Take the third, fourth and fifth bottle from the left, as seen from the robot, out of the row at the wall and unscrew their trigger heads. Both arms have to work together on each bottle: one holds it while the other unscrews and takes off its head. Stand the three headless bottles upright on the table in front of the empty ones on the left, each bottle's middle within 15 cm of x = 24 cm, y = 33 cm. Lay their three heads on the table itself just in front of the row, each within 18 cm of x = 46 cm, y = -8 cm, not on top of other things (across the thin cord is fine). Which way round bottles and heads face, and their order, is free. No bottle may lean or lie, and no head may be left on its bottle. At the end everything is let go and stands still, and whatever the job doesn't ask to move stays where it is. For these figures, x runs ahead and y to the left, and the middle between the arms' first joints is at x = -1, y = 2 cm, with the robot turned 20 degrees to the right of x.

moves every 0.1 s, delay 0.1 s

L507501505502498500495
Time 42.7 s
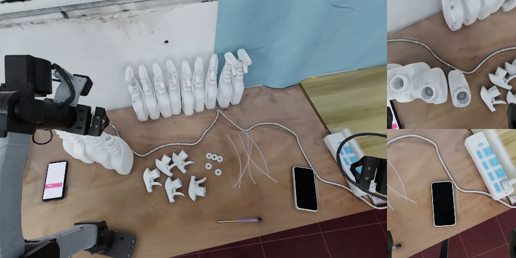C561 R601624289511587549598500479098 L429626328511587547598499480098

L513502511505495500495
L526504522510490499486
L534505529514484499488
L544511539516479499479
L548517546516474500484
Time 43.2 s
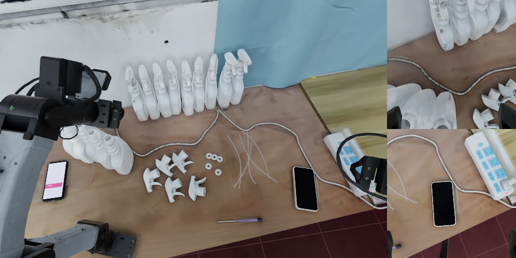C561 R601624289511587549598500479098 L444628339510578561599500484074

L547514551518471500477
L545510553521469500484
L537504548521470502481
L531502542520472503487
L520494534518477503489
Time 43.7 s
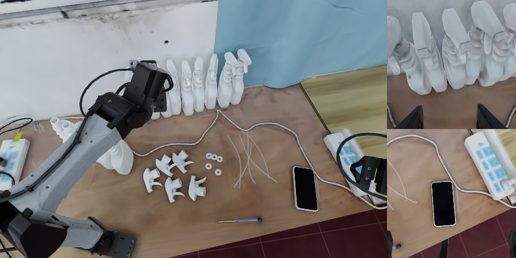C561 R601624289511587549598500479098 L470637358491563577600502510040

L513486526517481502494
L502480515513486500500
L499480510510491499500
L498483506507494499500
L500485505506496499500
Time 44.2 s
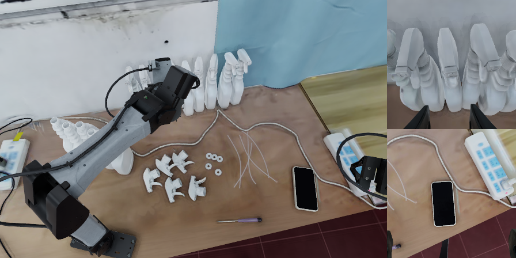C561 R601624289511587549598500479098 L473637363479554582597503523035

L501487505505497499500
L502488505504498499500
L503489505504499499500
L503489504504499499500
L502489504504499499500
L502490504504499499500
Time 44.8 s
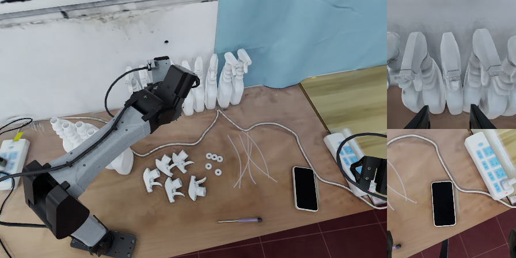C561 R601624289511587549598500479098 L473636364478553582597502525035

L502490504503499499500
L502491503503499499500
L502490503503499499500
L502491503503499499500
L502491503503499499500
L502491503503499499500
L502490503503499499500
L502491503503499499500
L502491503503499499500
L502491503503499499500
L502492503503499499500
L502491503503499499500
L501492503503499499500
R496502502503495500500 L500495507503497499500
R491505505505491500500 L499498512503495499500
R483508508509483500500 L494505523504492499500
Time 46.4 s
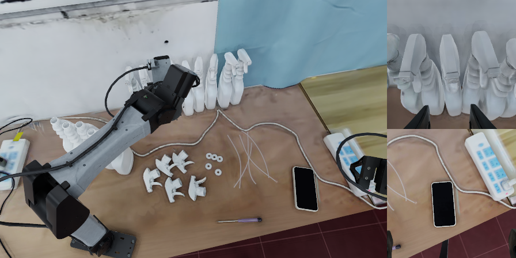C561 R601626290510586550598500480098 L473636365478552582597501525035

R477507509512478500500 L490510531504490499500
R471508512515472500493 L488511534502492500500
R468510515516468501493 L488508534501495500500
R464513516517465502493 L491499527502498499500
R461513517517463504500 L494495521
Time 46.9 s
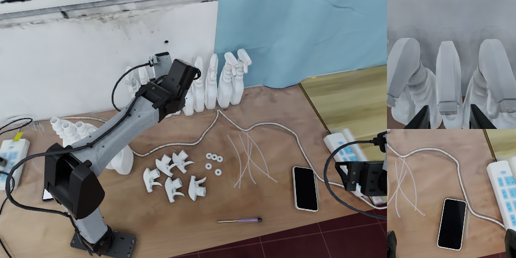C561 R594631297493576565599500510090 L471642376471552580594501533035

R457516519516462507495 L497494513501501500494
R454519521515461509500 L499497509500501500494
R451520521515461511494 L500497507500501500469
R449519519515462512500 L500495506501501500471
R445515517515462514495 L500495506501501500482
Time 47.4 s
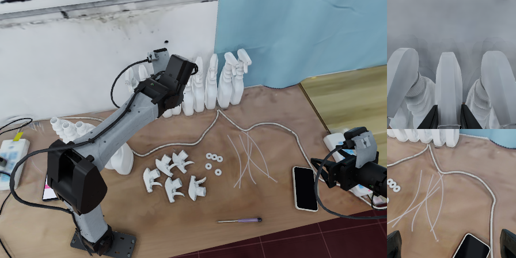C561 R581641308458561567586502551082 L470642378472552581594500533019

R444512516515462515500 L499495505501501500482
R442508519515462515495 L500483497503500499482
R440503520516462516500 L501471489505499499490
R436503520515463517495 L505474472503498500490
R435500522515465517500 L506478456503498500490
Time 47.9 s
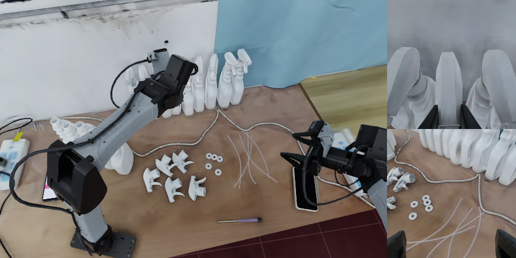C561 R561650319422542548554505584074 L470642375470553579594503533019

R434499521512468517500 L513475443505500499490
R434500520509470517500 L513475435505500498490
R434500518506474515495 L513463438505507498490
R434500517504476514495 L512453445504514496490
R435500516501480512500 L503454460504524497490
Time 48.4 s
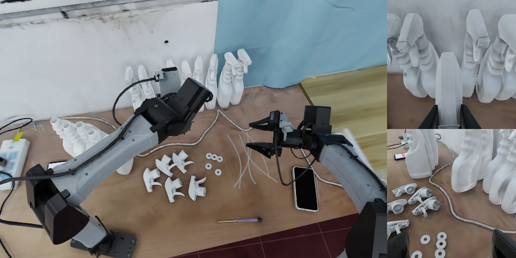C561 R535656330405523519519500598068 L478633350480553582597503522019

R436501516499483510500 L498463471504533498490
R444503514496488506500 L499479478502542502490
R450505514495492503500 L502491481499546506490
R461502512496495502500 L508497484499550508490
R469501510497497501500 L514498484500553506490
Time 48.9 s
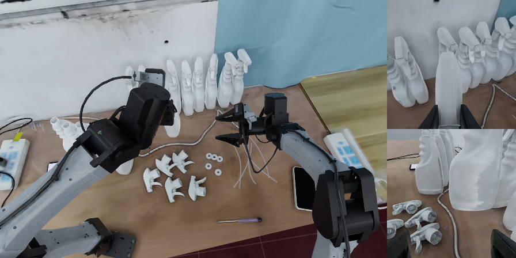C561 R513660338401516503503499600068 L475621342519550585598496480019

R481499506497499501500 L518496488501555504490
R490498505 L522493489502557502490
R494497503 L524491488503558501490
R495498503 L526487487504559499490
R496498502 L526482488506558496490
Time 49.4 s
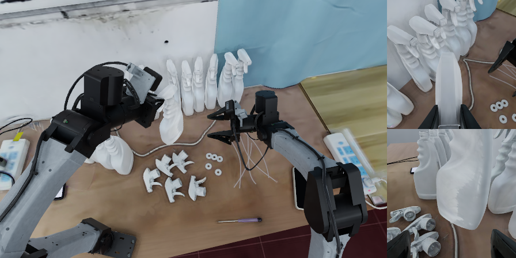C561 R510660339401516502503502600068 L476625341559558556571496430019

R497497501 L525478489508558493490
R497497500 L523477490510555492490
R498496500 L521476493512551490490
R498496499 L519476496515543489490
R499495498501498501500 L516477500516535489490
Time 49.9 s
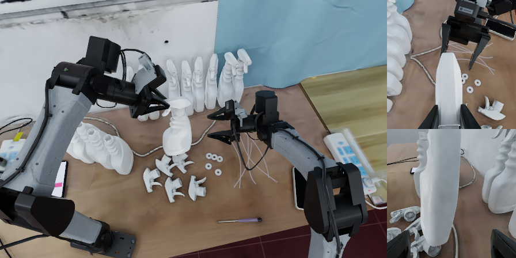C561 R510660339401516502503502600068 L481625338581559507519485403018

R499495498 L511479500516523490490
R499495499 L507481502515514490490
R499494499503498501500 L504483500510508492490
R499494499503498501500 L503484500507505493490
R498493500503498502500 L502487500505503494490
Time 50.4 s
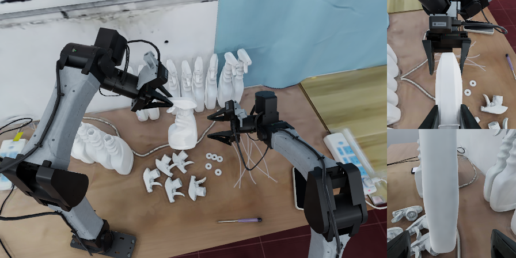C561 R510661338401516502503504600068 L483623338584555498500495400018

R498493500503499502500 L502489501503503494490
R498493500503499502500 L502489501503502494490
R499495499 L502489501503502494490
R499497498 L502489501502502494490
R499497498 L502489501502502494490
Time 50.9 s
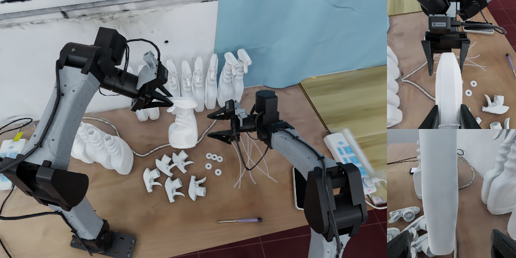C561 R510660339401515503503501600068 L483623338584555498500496400018

R499497498 L502489501502502494490
R499497497 L502489501502502494490
R499497498 L502490501502502495490
R499497498 L501491500502502495490
R499497497 L501494499501501497490
R499497497 L501496500
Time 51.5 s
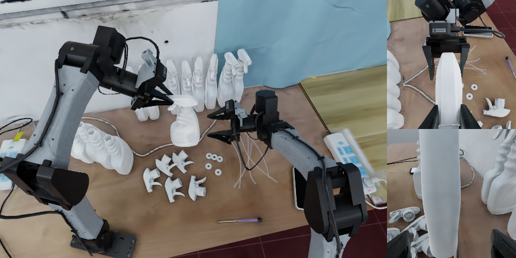C561 R510660339401515503503501600068 L484621338586552497498497400018

R499497497 L501496500
R499497497 L501496500
R499497497 L501496500
R499497497 L501497500
R499498497 L501497500
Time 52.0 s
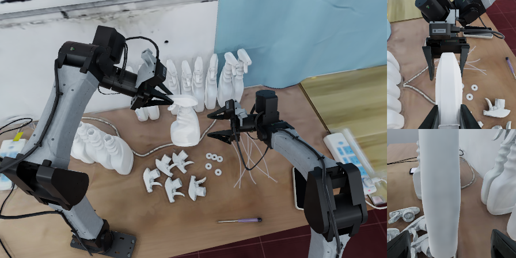C561 R510660339401515503503501600068 L484621338586551497498497400018

R499498497 L500497500
R499498497 L500497500
R499498498 L500497500
R500498498 L500498500
R499498498
R492497494
R484495492499498500500
R466495490499498500495 L500498500
R450494492500499500495 L500498500501501499490
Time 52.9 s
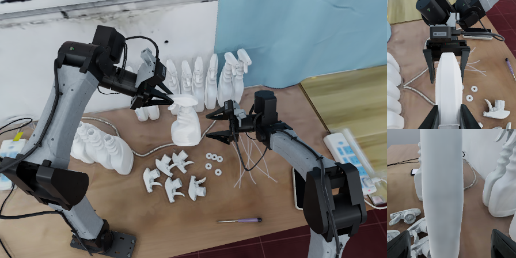C561 R506658338401514501501499600066 L484620338586551497498497400018

R453498495498500499489
R462505500495502498491
R480506508497504498460
R490503510499504498460
R494501507499502499465 L500499502
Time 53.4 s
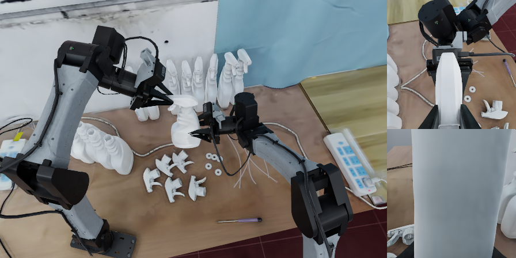C561 R493658336401514499499499600034 L484620338586550496497496400018

R494502506500502499467 L500499502
R495502503499502499468 L500500497501494501490
R496503500498503499468 L500501493501489502490
R496500497499504499490 L500501487499480503490
R495498495499504499490 L498502484496472504490
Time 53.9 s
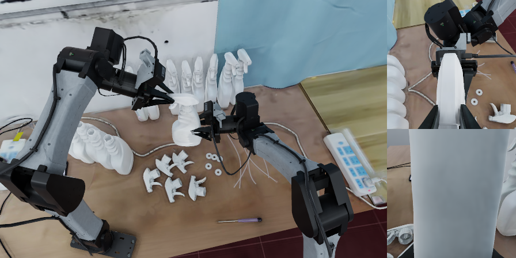C561 R494658337401514502502498600034 L485620338588548505504503400018

R494497495498506499490 L497501485493463502490
R494496497498509499490 L496500486491456501490
R494498498497510498490 L495502488490451500490
R493500499497511498490 L495504491489449498490
R493500500498511498490 L495504494490448496490
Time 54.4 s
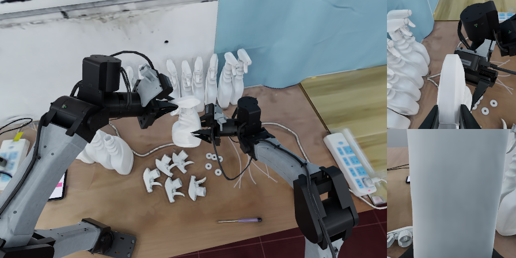C561 R494657335401513508508498600034 L486619333576549543547506412018

R494501501498512498490 L495505495492448495490
R494499501498512498490 L498502499495448495490
R493498501499512499490 L500499502497448495490
R492496501499511499490 L500488503499449494490
R492495501499511499490 L500477503501450494490
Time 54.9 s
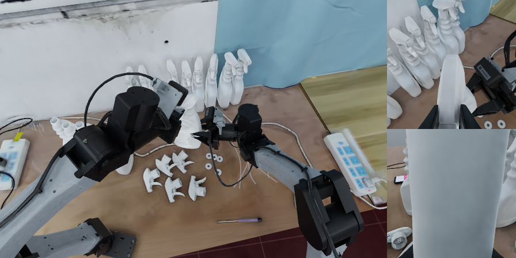C561 R494660335403515518519501598034 L490621331539554574587505451018

R493490500501508499490 L497467503504462492490
R494487501502506500490 L495462503506473491490
R491485493503505501490 L486473508503480489490
R487485487503504501490 L484484513501483487490
R475484472503503501490 L483496519496482483490
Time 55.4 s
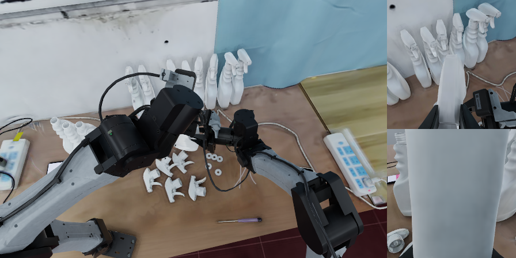C561 R491662333404517524525503597034 L492611332522553582597496477018

R466483463503503501490 L481501524493480480490
R458484454503504500490 L481505528490477474490
R453485451502505500490 L481508529489475469490
R450487452503507501490 L482517530487473466490
R450488455503509501490 L483526528486472466490
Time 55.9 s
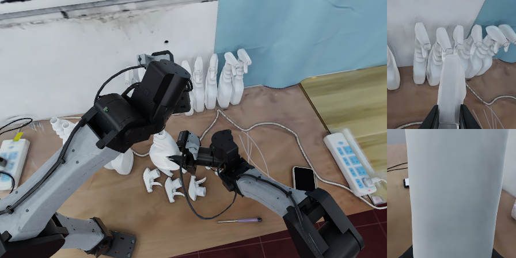C561 R471660312404517520521501598034 L485614344517559579594466505018

R445493462502511501490 L485534526487472465490
R441495468502512501490 L486539523487471465490
R436500479502514501490 L483549516486472465490
R431508489502516501490 L483554511487472464490
R430516502501518501490 L484567506487473466490
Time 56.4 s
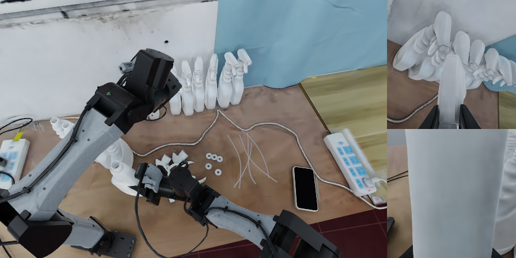C561 R443662293405517525525499597034 L480628356520563575563433540018

R429520512501519500490 L485572501487474467490
R431516523501517501490 L486582499487475471490
R433510529501514502490 L487591499485476475490
R442506531502511503490 L488591497486478479490
R449505530502508503490 L488592497486480482490
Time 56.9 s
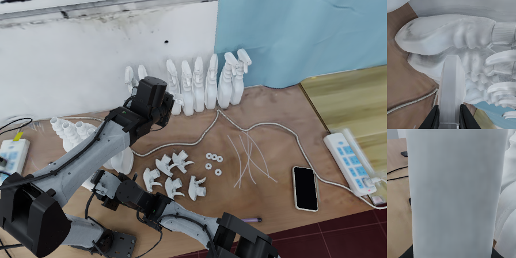C561 R414673299409520537538499593034 L478658361526565572522424561018

R463511522502506502490 L488585494488483486490
R474516515502504502490 L488575493490485489490
R485514508501503502490 L489562492491487493490
R491510504501503503490 L489554492492489496490
R495506502501502502490 L489542492494491498490
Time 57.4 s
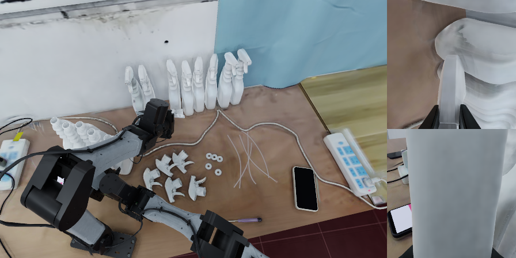C561 R404679305410518540540499591034 L478683362527567569502428569018

R497506502 L489535492495492499490
R497502501501502500528 L488525491496493500490
R497500501501502501528 L489519491496494501490
R497498501501502501523 L489514492497495502529
R497496501 L489511493497495502529
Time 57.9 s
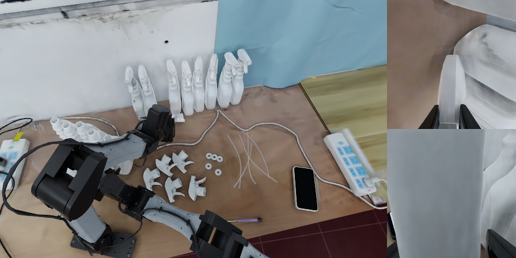C561 R404679306410517540540499591060 L478689362527568569498429571024

R508495497 L489510493498495502521
R518494493 L489509493498495502500
R538493485500500499500 L490500491497495502500
R550475481501499501500 L491490490495495502500
R563457482503498504500 L490484477490497505500
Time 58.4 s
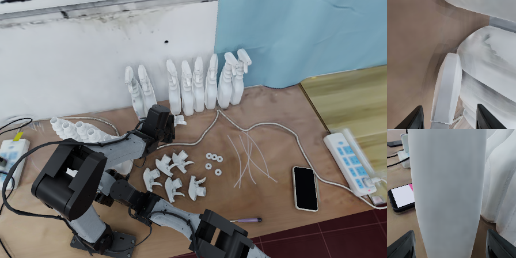C561 R415686300411522539540499592060 L476692359525573564500434575045

R571453484504497504500 L493472472488498506500
R578459492503494503500 L498445481501506514496
R580466500503492501500 L503425493513514521500
R579468507503491501500 L507414501522521527493
R576467508504490502500 L504413505524522531495
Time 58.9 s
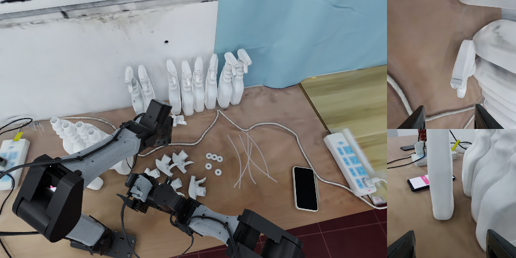C561 R448674296408520535535500594060 L477674351520579557521439577040

R575467508504489503500 L502419504524522535493
R574470507504489503500 L502423504523521537495
R574472507504490502505 L504432506521519541494
R574473506504491502505 L506440509519517543500
R568476504504491502500 L509449511518515545495
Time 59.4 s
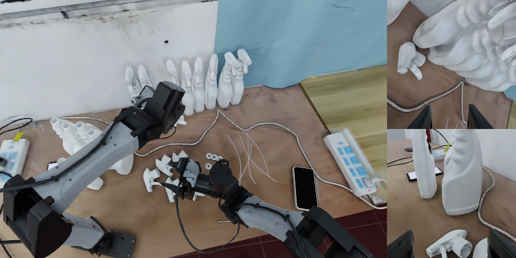C561 R482665302406518530530502595065 L484644352513568572565439545030

R563478503504491502500 L511459512516512547500
R546484501503492501500 L515471514513509549500
R533486500503493501500 L518477518513506549500
R516490498503495501500 L514488527510502545500
R504492497503496501500 L507495534508500541500
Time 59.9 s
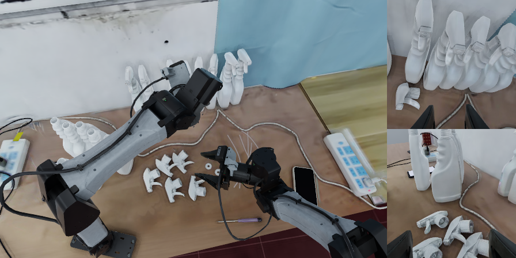C561 R502660306405517525526502597065 L497634358496559581595477522027

R499494499502498501500 L496496532507498529500
R499495503 L489496526505497520500
R499495503 L487493515505496512500
R499495503 L486492509505495508500
R499495504 L489494503504495507500
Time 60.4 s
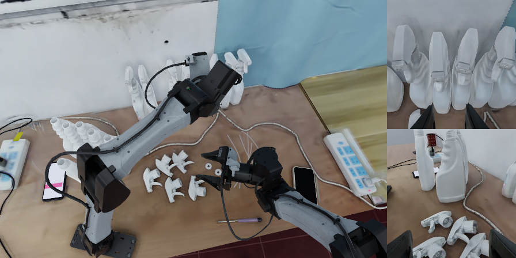C561 R502660305404516524524503597065 L499635367486554583598496518027

R499495504 L491495501503496506500
R499495504 L491496501503495505500
R499495504 L490497501503495505500
R499495504 L491498501503495505500
R499495504 L491498501503495505500
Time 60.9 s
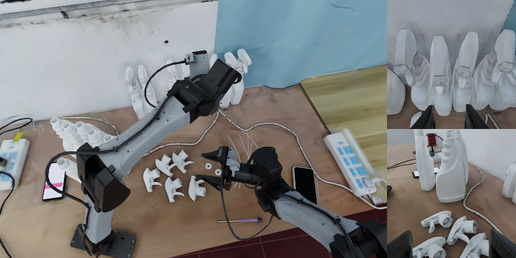C561 R502660305404516524524503597065 L499634367486554583598497518027

R499495504 L491498501503495505500
R499496503 L490498501503495505500
R500498502 L490498501503495505500
L492498500503496504500
L492499500502496504500
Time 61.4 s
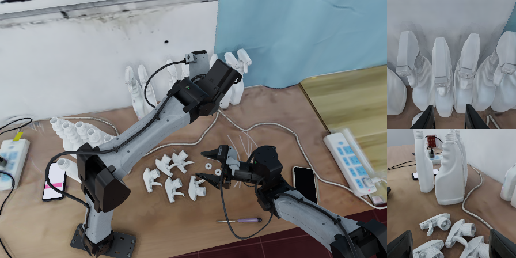C561 R501658306404515524524501597065 L499634368485553584598498519027

L493499500502496504500
L493499500502496504500
L493499500502496504500
L493499500502496503500
L493498500502496503500
L494498500502497503500
L495499500502497502500
L496499500502498502500
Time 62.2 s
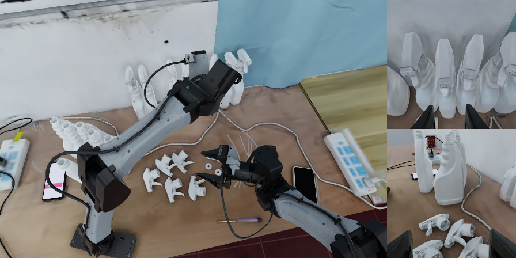C561 R502658306404515524524501597065 L498634368483552584598499520027

L496499500502498502500
L496500500501498502500
L496500499501498502500
L496500499501498502500
L496500499501498502500
L496500499501498502500
L496500499501498502500
L496500499501498502500
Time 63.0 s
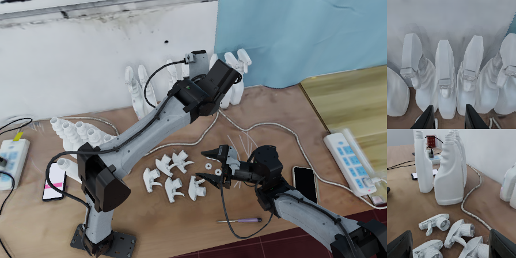C561 R502658306404515524524501597065 L498634368483552584598499520027

L496501499
L497501499
L498502499
L499502499
L499502499
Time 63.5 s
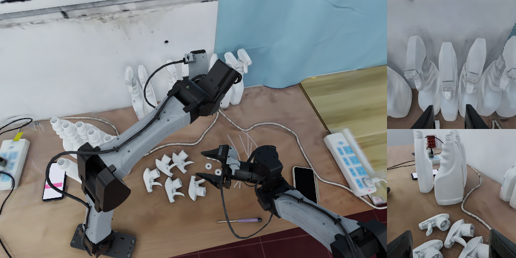C561 R502658306404515524524501597065 L497633368481550584598500522027

R501500502 L497510502499499501500
R503500503 L496518504498499502500
R504498508 L492529513497498503500
R504497510502500501500 L488538521496497504500
R506500511501499501500 L488530527497498503500
R509503509500498500500 L491518528499500501500
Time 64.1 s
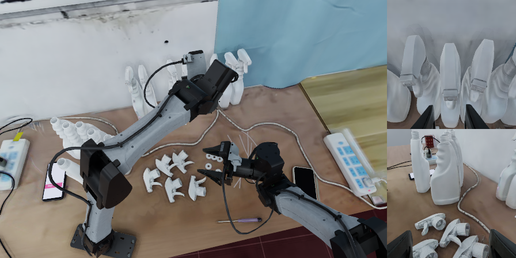C561 R503658309404515525525501597065 L494640374478550584597500526027

R512502510501497500500 L495508522
R513500509501496500500 L498502516
R514499511502495500500 L502501509
R515499512502494501500 L504501505499502499500
R515499515502493501500 L504500503499502499473
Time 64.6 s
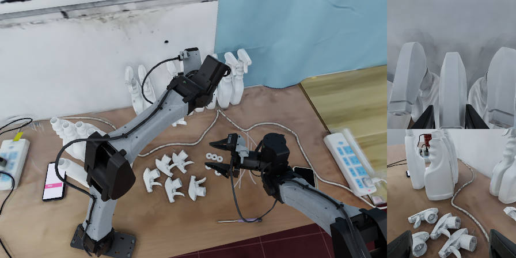C561 R510659316404516523523502597065 L492642380477550583597502526027

R514500516502492501500 L504499503499502499473
R511499519503491501500 L504499502499501499481
R508498520503491501500 L504499502499501499481
R502498521504491501500 L504486494502501497482
R498498522505490501500 L504473485504500496490
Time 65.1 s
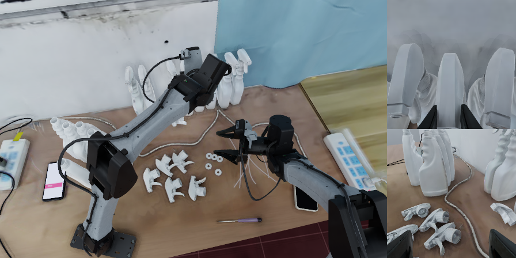C561 R516660326402516515516505599065 L493642380477551583597503526020

R493499519505491501500 L506476468503500498490
R489499517505491502500 L506479453502499499490
R486499513504492501500 L510476438504501497490
R483500510503492501500 L510474430505502496490
R484499508503493501500 L506461432504509495490
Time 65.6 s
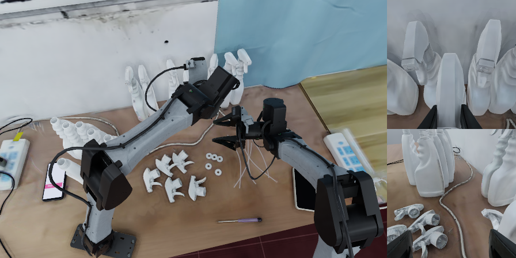C561 R514660336402516507508503600065 L496640363478552583597507521019

R483500505503493501500 L503450437502515494490
R485501503502494501500 L491453453502525494490
R486501502501495501500 L484463465501534495490
R488501500501496501500 L483480472499542501490
R488501499500496501500 L485492476497547505490
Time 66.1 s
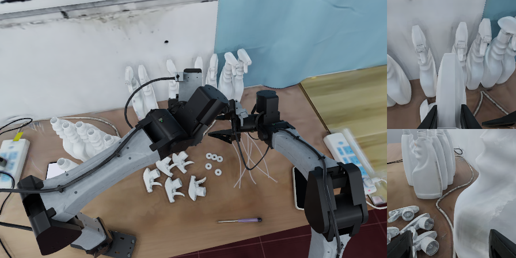C561 R510660340401516503503501600065 L492623345508548587600496493019

R491502497500497501500 L493500477497552506490
R492502496 L500502477497555504490
R493503495 L505494477499557502490
R493503495 L509487476502559499490
R495502494 L512490476501560498490
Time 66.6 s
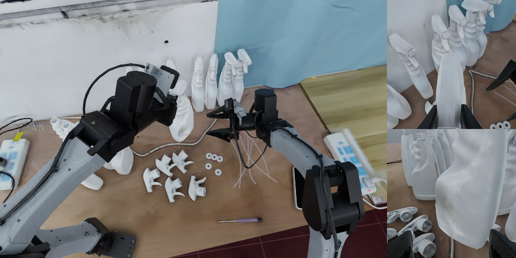C561 R509660341401515503503500600065 L483624343548555569582500443019

R496501494 L514489478502561496490
R498500493 L517484481504559493490
R499500493 L515481483506556491490
R500498493 L515475483509547489490
R501497493500499500500 L513471487513540488490
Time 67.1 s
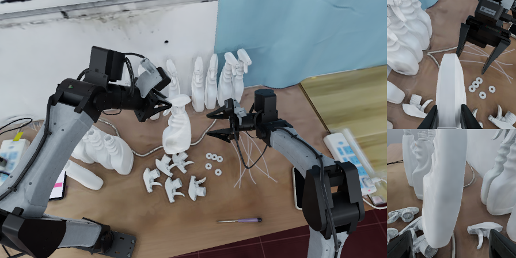C561 R509660340401515502502501600065 L481627340576561524537490407019

R501496494 L512472489513528489490
R500496494 L510476492511518490490
R499495494 L508480493508511491490
R499495494 L506483493505507492490
R499495494 L505485494503505493490
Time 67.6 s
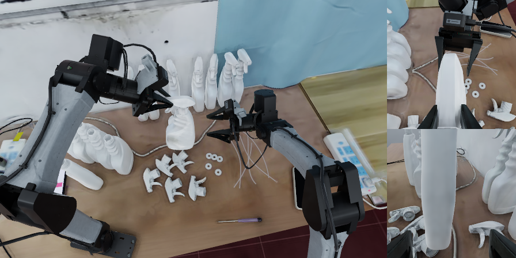C561 R509660340401515501502501600065 L483624338582555512516497401019

R499495494 L505486495502504494490
R498495494 L505487495502504494490
R498495494 L505487495502503494490
R499495495 L505487495502503494490
R500495495 L505487495501503494490
R500495495 L504488494501503494490
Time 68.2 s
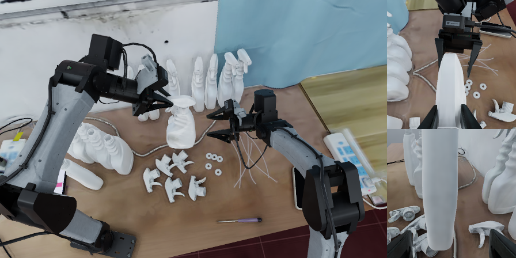C561 R509660340401516501502501600065 L483624339583555512516498401019

R500495495 L504487494501503494490
R499495495 L504488494501503494490
R499495495 L504487494501503494490
R499495495 L504487494501503494490
R492493491500500501500 L505486493501504493490
R485490487499501500500 L506484492501504492490
R469498483494502499500 L506482491501505491490
R453504481492503498500 L506480491501505491490
R453500487493503498490 L506481491501505491490
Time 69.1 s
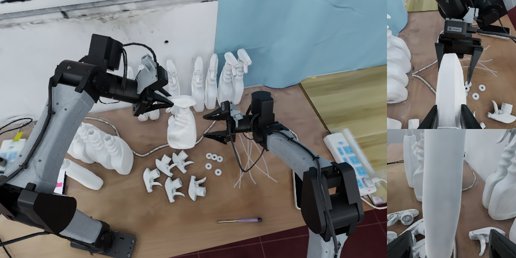C561 R502660337401514501501497600065 L483623338584554511515497401019

R461495496494504498490 L505482492502504492490
R480494503497505499460 L504484493502504493490
R491494507499505500460 L504485493502503494490
R495498505498503500464 L504485493502503494490
R496499504498502500467 L503485494502503494490
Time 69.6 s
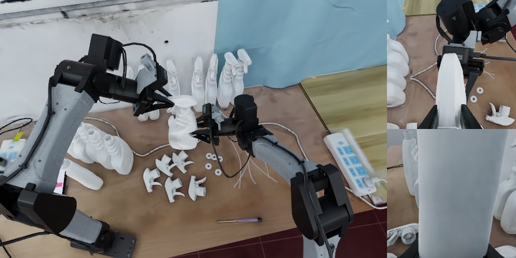C561 R493659335401515502502501600034 L484622338585552510514497401019

R497500501498503499468 L504487489502498495490
R498500498498504499468 L504488485501492496490
R498497497498506500490 L504489482500483497490
R498495496498507500490 L502490483498475497490
R498495495497509499490 L501491484495466496490
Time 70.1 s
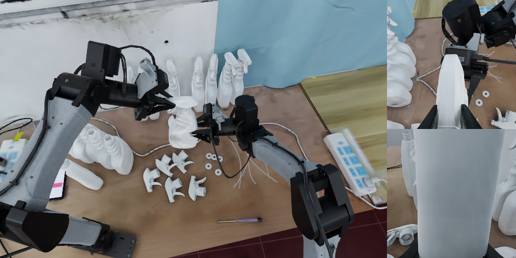C561 R493659335401514503503500600034 L485622335583550523525504403019

R497496497497511499490 L500492485494460495490
R497498498496512499490 L500494488493455494490
R496500498495512498490 L500496490492453493490
R497501499495513498490 L502497495492453493490
R496500500496513499490 L505496499494453493490
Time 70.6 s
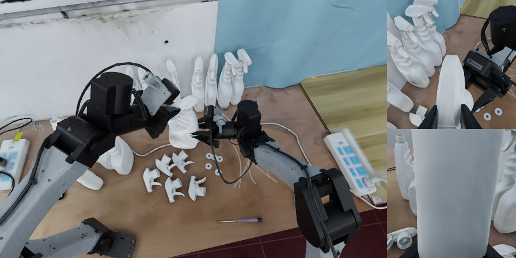C561 R494658335402514512512500599034 L487620331560551561569504428019

R496499500497513499490 L505494499497453492490
R496498499497513499490 L505492500499453491490
R497494499498513500490 L505480500501454490490
R497491499499512500490 L506470500502455490490
R498491500499510501490 L504462501505466488490
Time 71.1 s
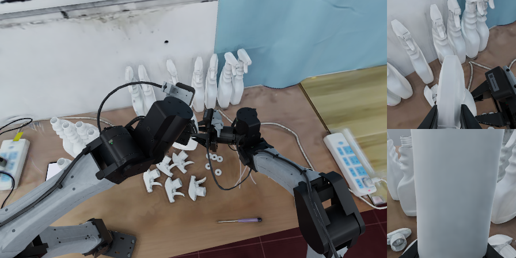C561 R493660334404515522523502597033 L491620330516556581596508475019

R499491501499508501490 L502460502507477486490
R493493491499504501490 L499468507504487482490
R486492482499501501490 L498478512501492479490
R474490467500497501490 L502492520496495475490
R467487458501495501490 L505499527492497470490
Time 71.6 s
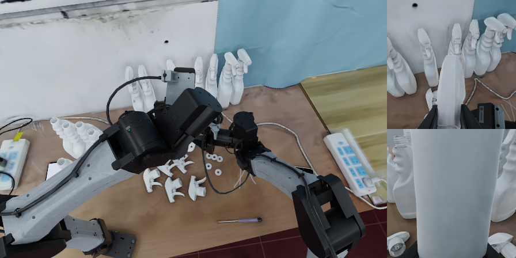C561 R489661332404516524525504597034 L491611334509552585599491495019

R458487448501493501490 L509507531487498464490
R453488444501493501490 L512512531484498460490
R447492446501493502490 L514528529480496459490
R444495450501493502490 L516540525477495459490
R443499453500494501490 L516555520474493459490
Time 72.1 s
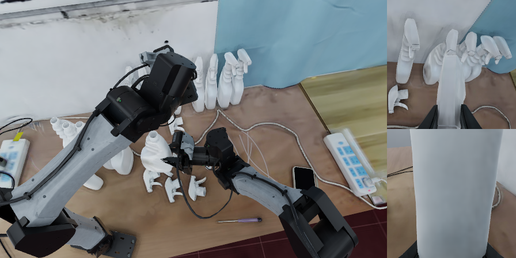C561 R467659310402515509509502600034 L491616351524558578586450511019

R441503456499494501490 L516568516472491460490
R437509461499495500490 L515578509473489462490
R436514465498495500490 L514583503474488464490
R435520474498497500490 L511587498475487468490
R435525481498498499490 L508588497475487471490
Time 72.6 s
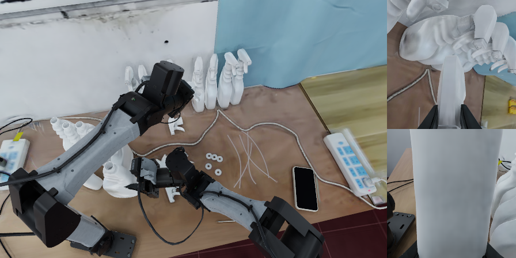C561 R440662292401514495495501600034 L495644359540563567553425540019

R443529487498499499490 L507587496477488475490
R451530490499500499490 L505586496479489479490
R464527494499500500490 L505578494482491483490
R472525496 L503571493485492486490
R483520498 L503558493488494489490
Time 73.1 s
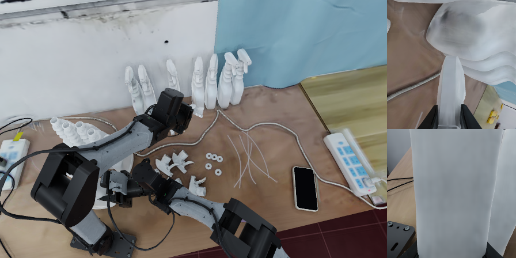C561 R422675288402516490490502599034 L496676361545566561527425560019

R489516499 L502550492490495491490
R493508499 L501537493492497493490
R494504499 L500530492493498495490
R495500499500502502528 L500519492494499496490
R495498498500502502528 L500512493495500497490
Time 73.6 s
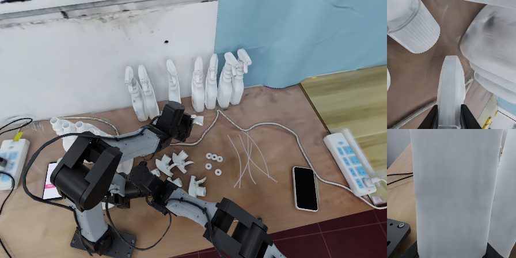C561 R420678288402516490490502599037 L497690361545567559520428566019

R495496498499502502523 L500507493496501497528
R495496498 L500505494497501497528
R508496500499501501500 L501504494497501497521
R522495501499500500500 L501503494497501497500
R543495503500500500500 L499492493497501499500
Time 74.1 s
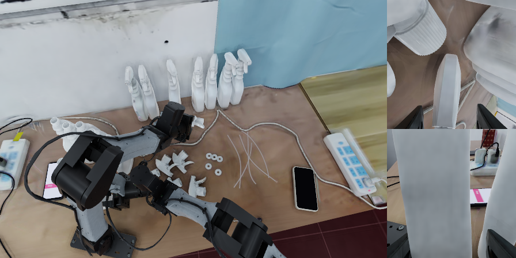C561 R422679287402516490490502599060 L497690361545567559519428567046

R557485506 L497482492496501500500
R569470513503502503500 L489471483494502506500
R575465514503503503500 L485455480496503511500
R575462518503508503500 L492424488510510514500
R573462523502514502500 L500405497524517517500
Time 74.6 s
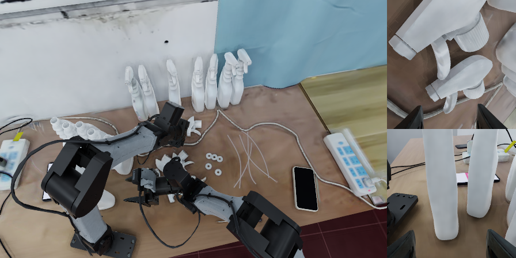C561 R450674293401517495496503600060 L489686351534582546531444577046

R574466519502514502500 L504395502532521521493
R575469515502512502500 L503395501533522526493
R577476514502512501505 L499402503532520531494
R577480513501511501505 L496407505531517535500
R572483510501510501500 L496424509527513540500
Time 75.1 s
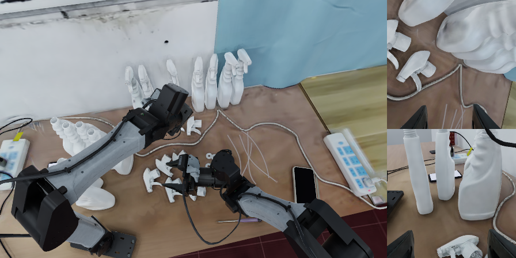C561 R482663302402515516516502599065 L490650352524571566567438541038

R566486508501509500500 L496437512524510544500
R549491504501506500500 L494456518519503547500
R534493502501503500500 L491474522514497549500
R517498499 L485488532509493546500
R505500496 L480490539507491541500
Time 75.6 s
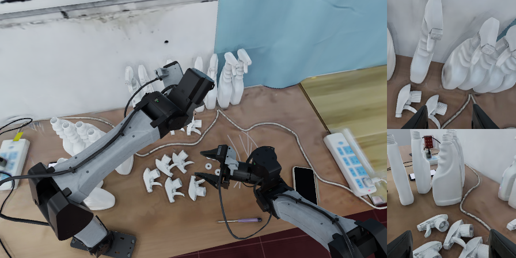C561 R502659307405515526527502596065 L490635359492559580594478526038

R500501496 L481491536506493528500
R498501497 L482494530504495518500
R498501498 L485492518503497509500
L492491510502499504500
L498492504
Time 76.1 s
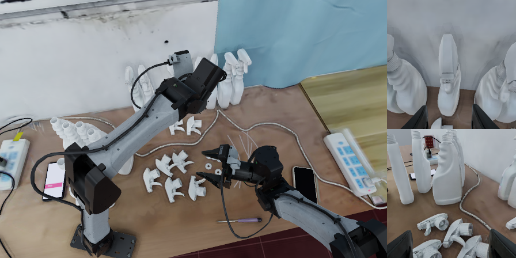C561 R502659307404515525526501597065 L486635369474552581595500530038

L500494503
L500496502
L500497502
L500497502
L500497502
L499497502
L499498502
L499498502
L499498502
L499498502
L499498502
L499498502
L500498501
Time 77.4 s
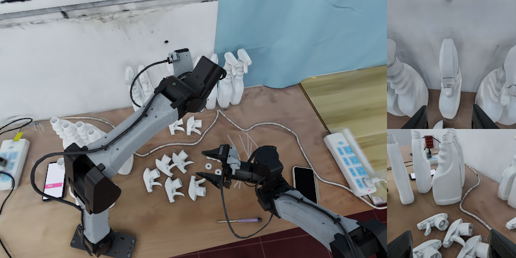C561 R502659307404515525526501597065 L486634369474551582595501530038

L501498501
hold
hold
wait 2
R502500501501499500500 L499507503
R504500503 L498515505499500501500
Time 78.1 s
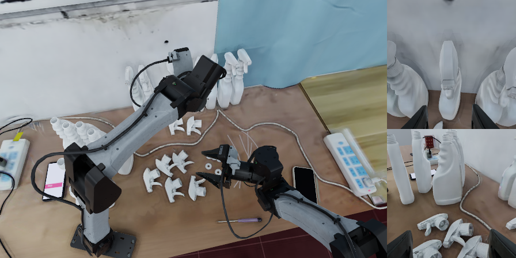C561 R502659306404515525526501597065 L486633370474550583595499530038

R506499508501498500500 L493528512497500502500
R507498512 L488542517494501504500
R510499515500497500500 L488535522494501503500
R512497517501497501500 L491522524495502502500
R515495518502496501500 L497511519497503500500
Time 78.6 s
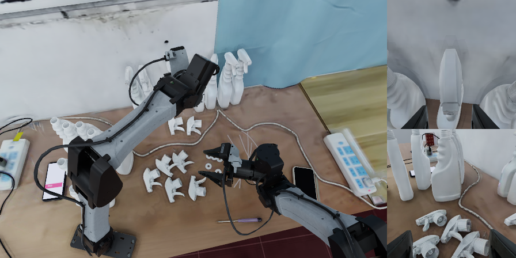C561 R505660309404516524525502597065 L482641379471550582594500533038

R517494518502495501500 L500502515499504499500
R518493521502494501500 L502501507499504499491
R519492522503493502500 L503503502498503499491
R517492525503492502500 L504503500498503499467
R516492527503490502500 L505502500499502499471
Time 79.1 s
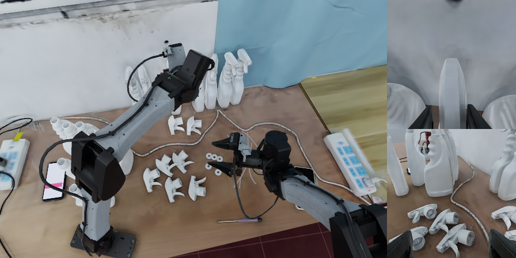C561 R512661317404517520521504598065 L481641383472550582595501532020

R511491530504490502500 L504502500499502499482
R507490531505489503500 L504501500499502498482
R500490529506489503500 L502488496500503498483
R496491527506490503500 L501474493501504497490
R492491523506491503500 L500457487501507497490
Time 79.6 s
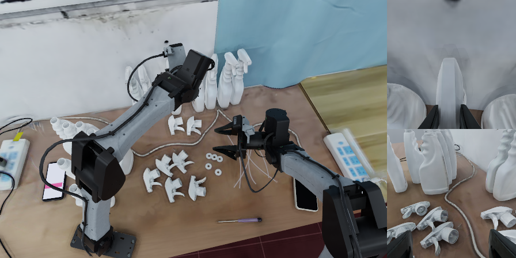C561 R514662329402517510511505599065 L481641382473551582595502531019

R488492519505491503500 L500442482502509496490
R488493516504492502500 L501437464503515496490
R488494514503493502500 L502438449503520496490
R488493511503494502500 L499455431502527497490
R489493509502495503500 L501476423500533498490
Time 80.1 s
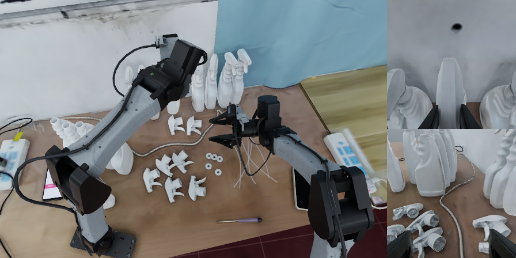C561 R510661337401517504504502600065 L478622370487549586599499516019

R492494507502495502500 L500496428498539501490
R493495506501496502500 L500503436497543502490
R496494504501497502500 L507506449497547502490
R498494502501497502500 L512506458498550501490
R498493502501497502500 L521506463499552500490
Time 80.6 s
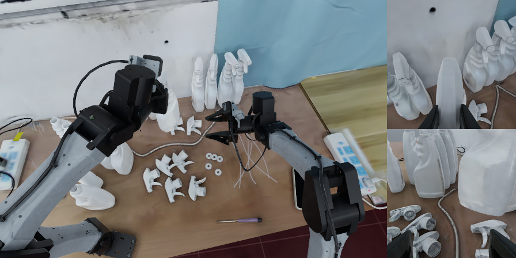C561 R508662339401516502502502600065 L473620349525550583596499471019

R498494502501497502500 L527506463498555500490
R500494501500498502500 L532503467499556499490
R501494500 L533499471500556498490
R503494499 L534493475502553496490
R504493499 L532488476504550495490
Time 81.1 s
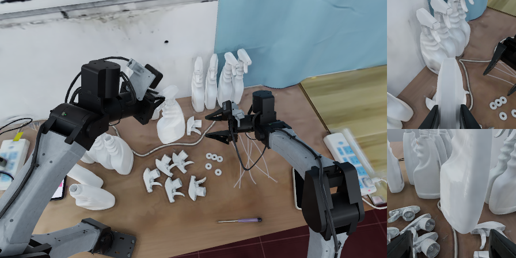C561 R508661339401516502502501600065 L477624342563557553565497424018

R505493499499499502500 L527484476505541494490
R506492499 L523482479506533493490
R506492499 L517482483506523493490
R505492498 L512485486505515493490
R504492498 L508487488503510494490
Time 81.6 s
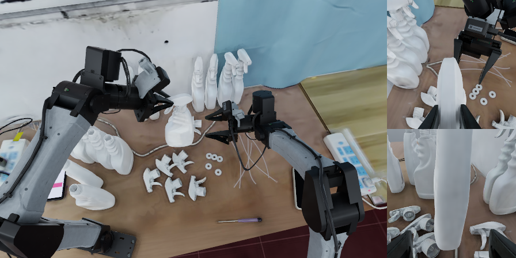C561 R508661339401516501502501600065 L483623339578555530537499407018

R504492498 L506489489501507495490
R504492498 L505490490501506495490
R505492498 L505491491500505495490
R505492498 L505491491500505495490
R505492498 L505491491500505495490
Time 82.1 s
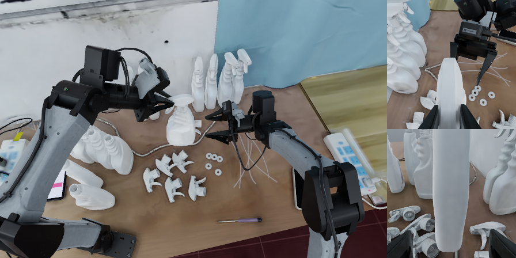C561 R508661339401516501502501600065 L483623338579554529534500406018

R504492498 L505491491500505495490
R504492498 L505491491500504496490
R504492498 L505491491500504496490
R505492498 L505491491500504496490
R505492498 L505492491500504496490
R505492498 L505491491500504496490
R504492498 L505492491500504496490
R497492495499500501500 L506490490500505495490
R489491492498501501500 L506489488499505494490
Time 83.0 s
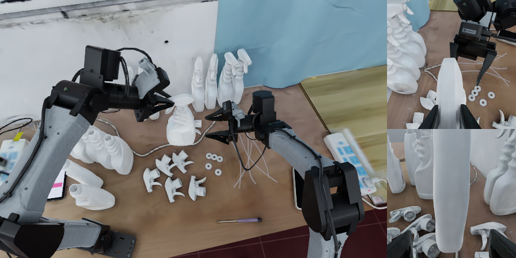C561 R508661339401515501501500600065 L483622338579554529534500406018

R473497491496503500500 L507488487499506494490
R457500490493503498500 L507486486499507493490
R455494494494503499490 L507487487500506494490
R463489502497504500490 L506488488500505494490
R482491508497505500460 L505489489500505495490
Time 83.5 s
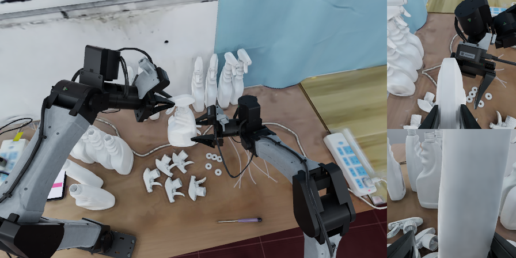C561 R494660335401515501501500600055 L484622337581553527532498405018

R492494509497503500460 L505489489500505495490
R494494505498501500464 L505489491501504495490
R494495504499500500467 L505489492501504495490
R495493501499502500468 L505491487501498496490
R497490498499503501468 L505492483501493497490
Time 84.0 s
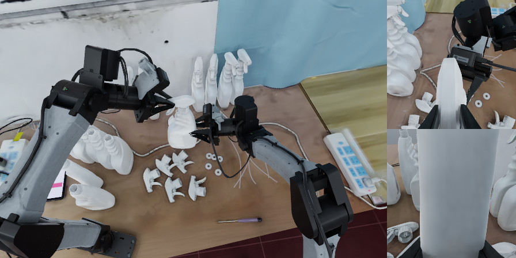C561 R493660337401515504504501600034 L484622337581552526532498405018

R497491498499507501490 L504493482500482497490
R497493497497510500490 L503496482498473497490
R497493499496514499490 L502496485496464496490
R496493501496517499490 L501497487495457495490
R496494502496519500490 L502496492494454494490
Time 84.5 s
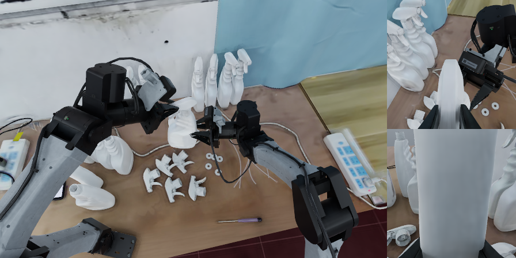C561 R494659335402514513513499599034 L487620332568551553559505420018

R496496502496520500490 L504496495495452493490
R496497503495520500490 L505498497496452492490
R497496503496520500490 L505497498498451492490
R497493504498519500490 L506486499499452491490
R499489504499519501490 L506474498502453490490
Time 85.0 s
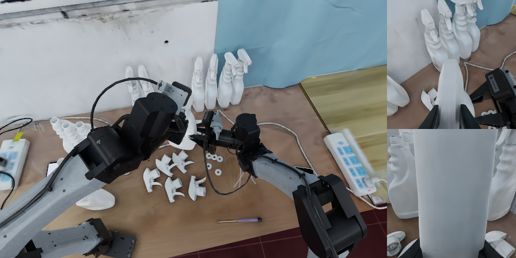C561 R493662334407516532533502594034 L490622331524556580594508466018

R500487506500515501490 L505464499505466487490
R501486506500511501490 L503461500507477486490
R497485499501509502490 L500471503503488483490
R493484490502508502490 L502482506500495480490
R481482476502509502490 L511496510494501476490
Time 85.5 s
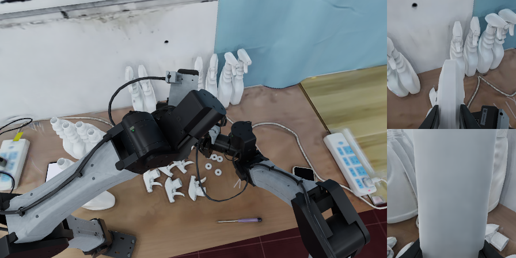C561 R491662333411517543544503590034 L493610332508551586600497493018

R474480467502511502490 L518503513489505472490
R466479458501514503490 L526509515484507467490
R463479456501517503490 L533514515480508463490
R461477458501520504490 L536532514473506462490
R461473462502523505490 L537547510468505463490
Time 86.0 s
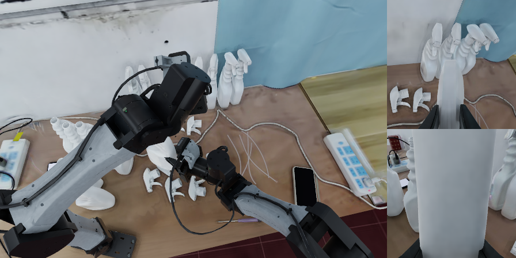C561 R471660311414518549550502587034 L499614343528558577592460496018

R459481467501527504490 L537559506466502463490
R457489471501529503490 L535570502464499464490
R456499483501531503490 L529582496464495468490
R458516492500533502490 L524588492465492471490
R482539503499528500490 L519590489467491475490
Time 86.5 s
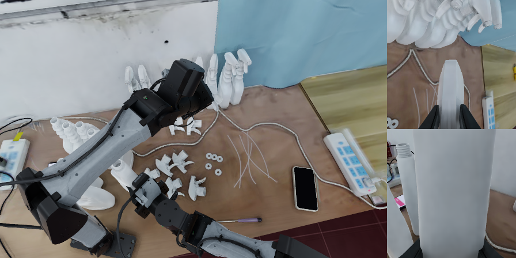C561 R447661293427517567568500574033 L510638350550564558567429521018

R502550510499521500490 L515590489469490478490
R511543514500514501490 L512590489471491482490
R511538513499510500490 L509589488473491485490
R509530509499507499490 L506581487477492488490
R507524507499505500490 L504574486480493490490
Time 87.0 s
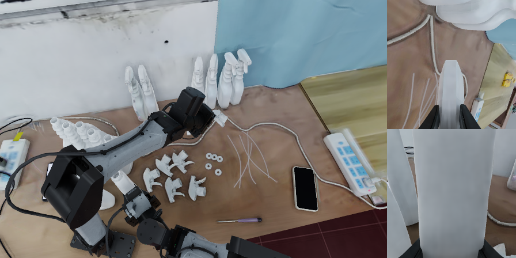C561 R446677293437517576577499564033 L515670351558566547546426548018

R506515507499505500490 L502561487484495493490
R505511506499504500490 L500553487486496495490
R505505506499504500528 L499541487489498496490
R505503506499504500528 L498532487491499497490
R505500506499504501523 L498522487492500497490
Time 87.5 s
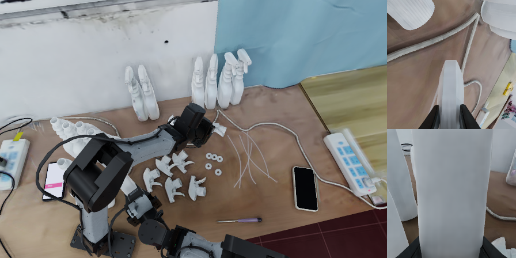C561 R446679293438516577578500563060 L517688351559567545539428558018

R505498506500504501500 L498516487493500498490
R509493501500503502500 L498511487494501498529
R513487497500503503500 L498509488494501499529
R523483486500504503500 L498509488494501499521
R528473477501504505500 L498508488494501499500
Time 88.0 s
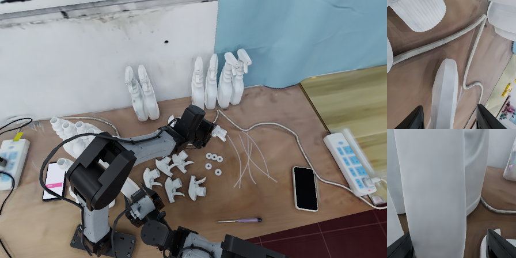C561 R450681291439519577578498562060 L517689351559567545537428559045

R530468469501503506500 L495497489495501501500
R531472467501503505500 L492486490496501503500
R525479476500503504500 L482480485493501509500
R518485483500503503500 L475470482492501513500
R509489493501503502500 L482449489496501508500
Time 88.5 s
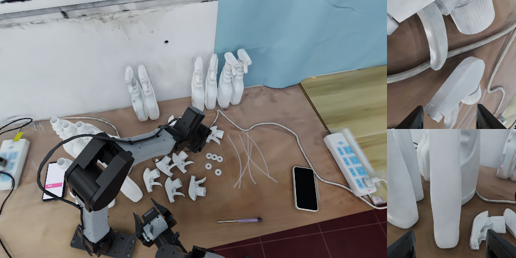C561 R459675278438517576577498564060 L509692344547582533548446569045

R503491498501503502500 L492437497501501503500
R499492501501502502500 L499442501503501499500
R497493501 L501455501503501498500
R497492501 L501473499502501498500
R497492501 L500483498
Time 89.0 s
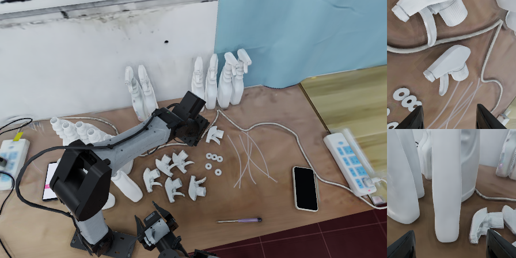C561 R459675277438517576577498563060 L507677344542585531551449570045

R497493501 L500486497
R497493501 L500486497
R497492501 L500486497
R498492502 L500486497
R498492502 L500486497
R498492502 L501487498502501497500
R498492502 L501490498
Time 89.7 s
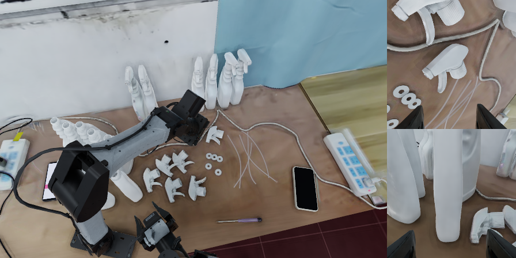C561 R459675276438517576577498564060 L507674344543584533550448569045

R498492502 L501496498
R497493502
R497493501 L501501498
R498495501 L501501498
R498496501 L501501498
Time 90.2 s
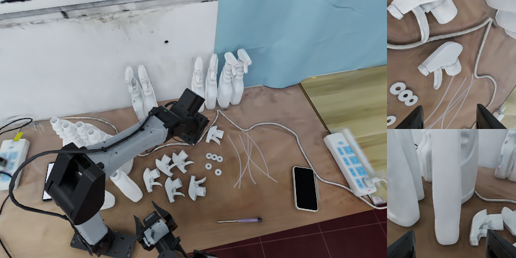C561 R459674277439516577578498562060 L507673344543584533550447568045

R498497501 L501501498
R498497501 L501501498
R498496501
R498497501
R498497501
R498496501
R498497501 L499502499
R498496501 L499501499
R498497501 L499502499
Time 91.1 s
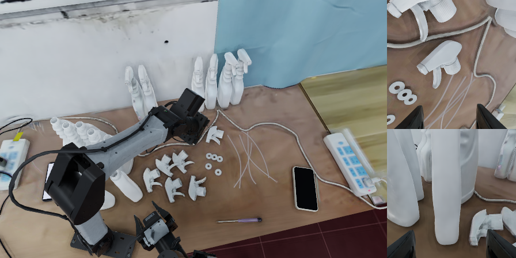C561 R459674277439516577578498562060 L507673344544583533550446568045

R498497501 L499502498
R498497501 L499502498
R498497501 L499502498
R498497501 L499502498
R499497501 L499503498
L499503498
L499503498
L499503498
L499503498
L499503498
L499503499
L499502499
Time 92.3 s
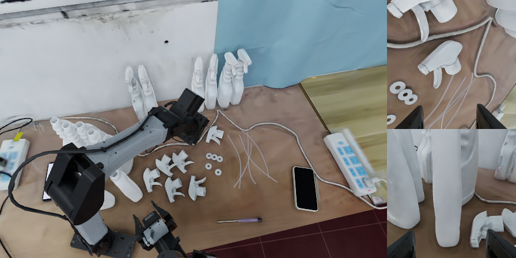C561 R459674277439516577578499562060 L507673344544583533550447568045

done
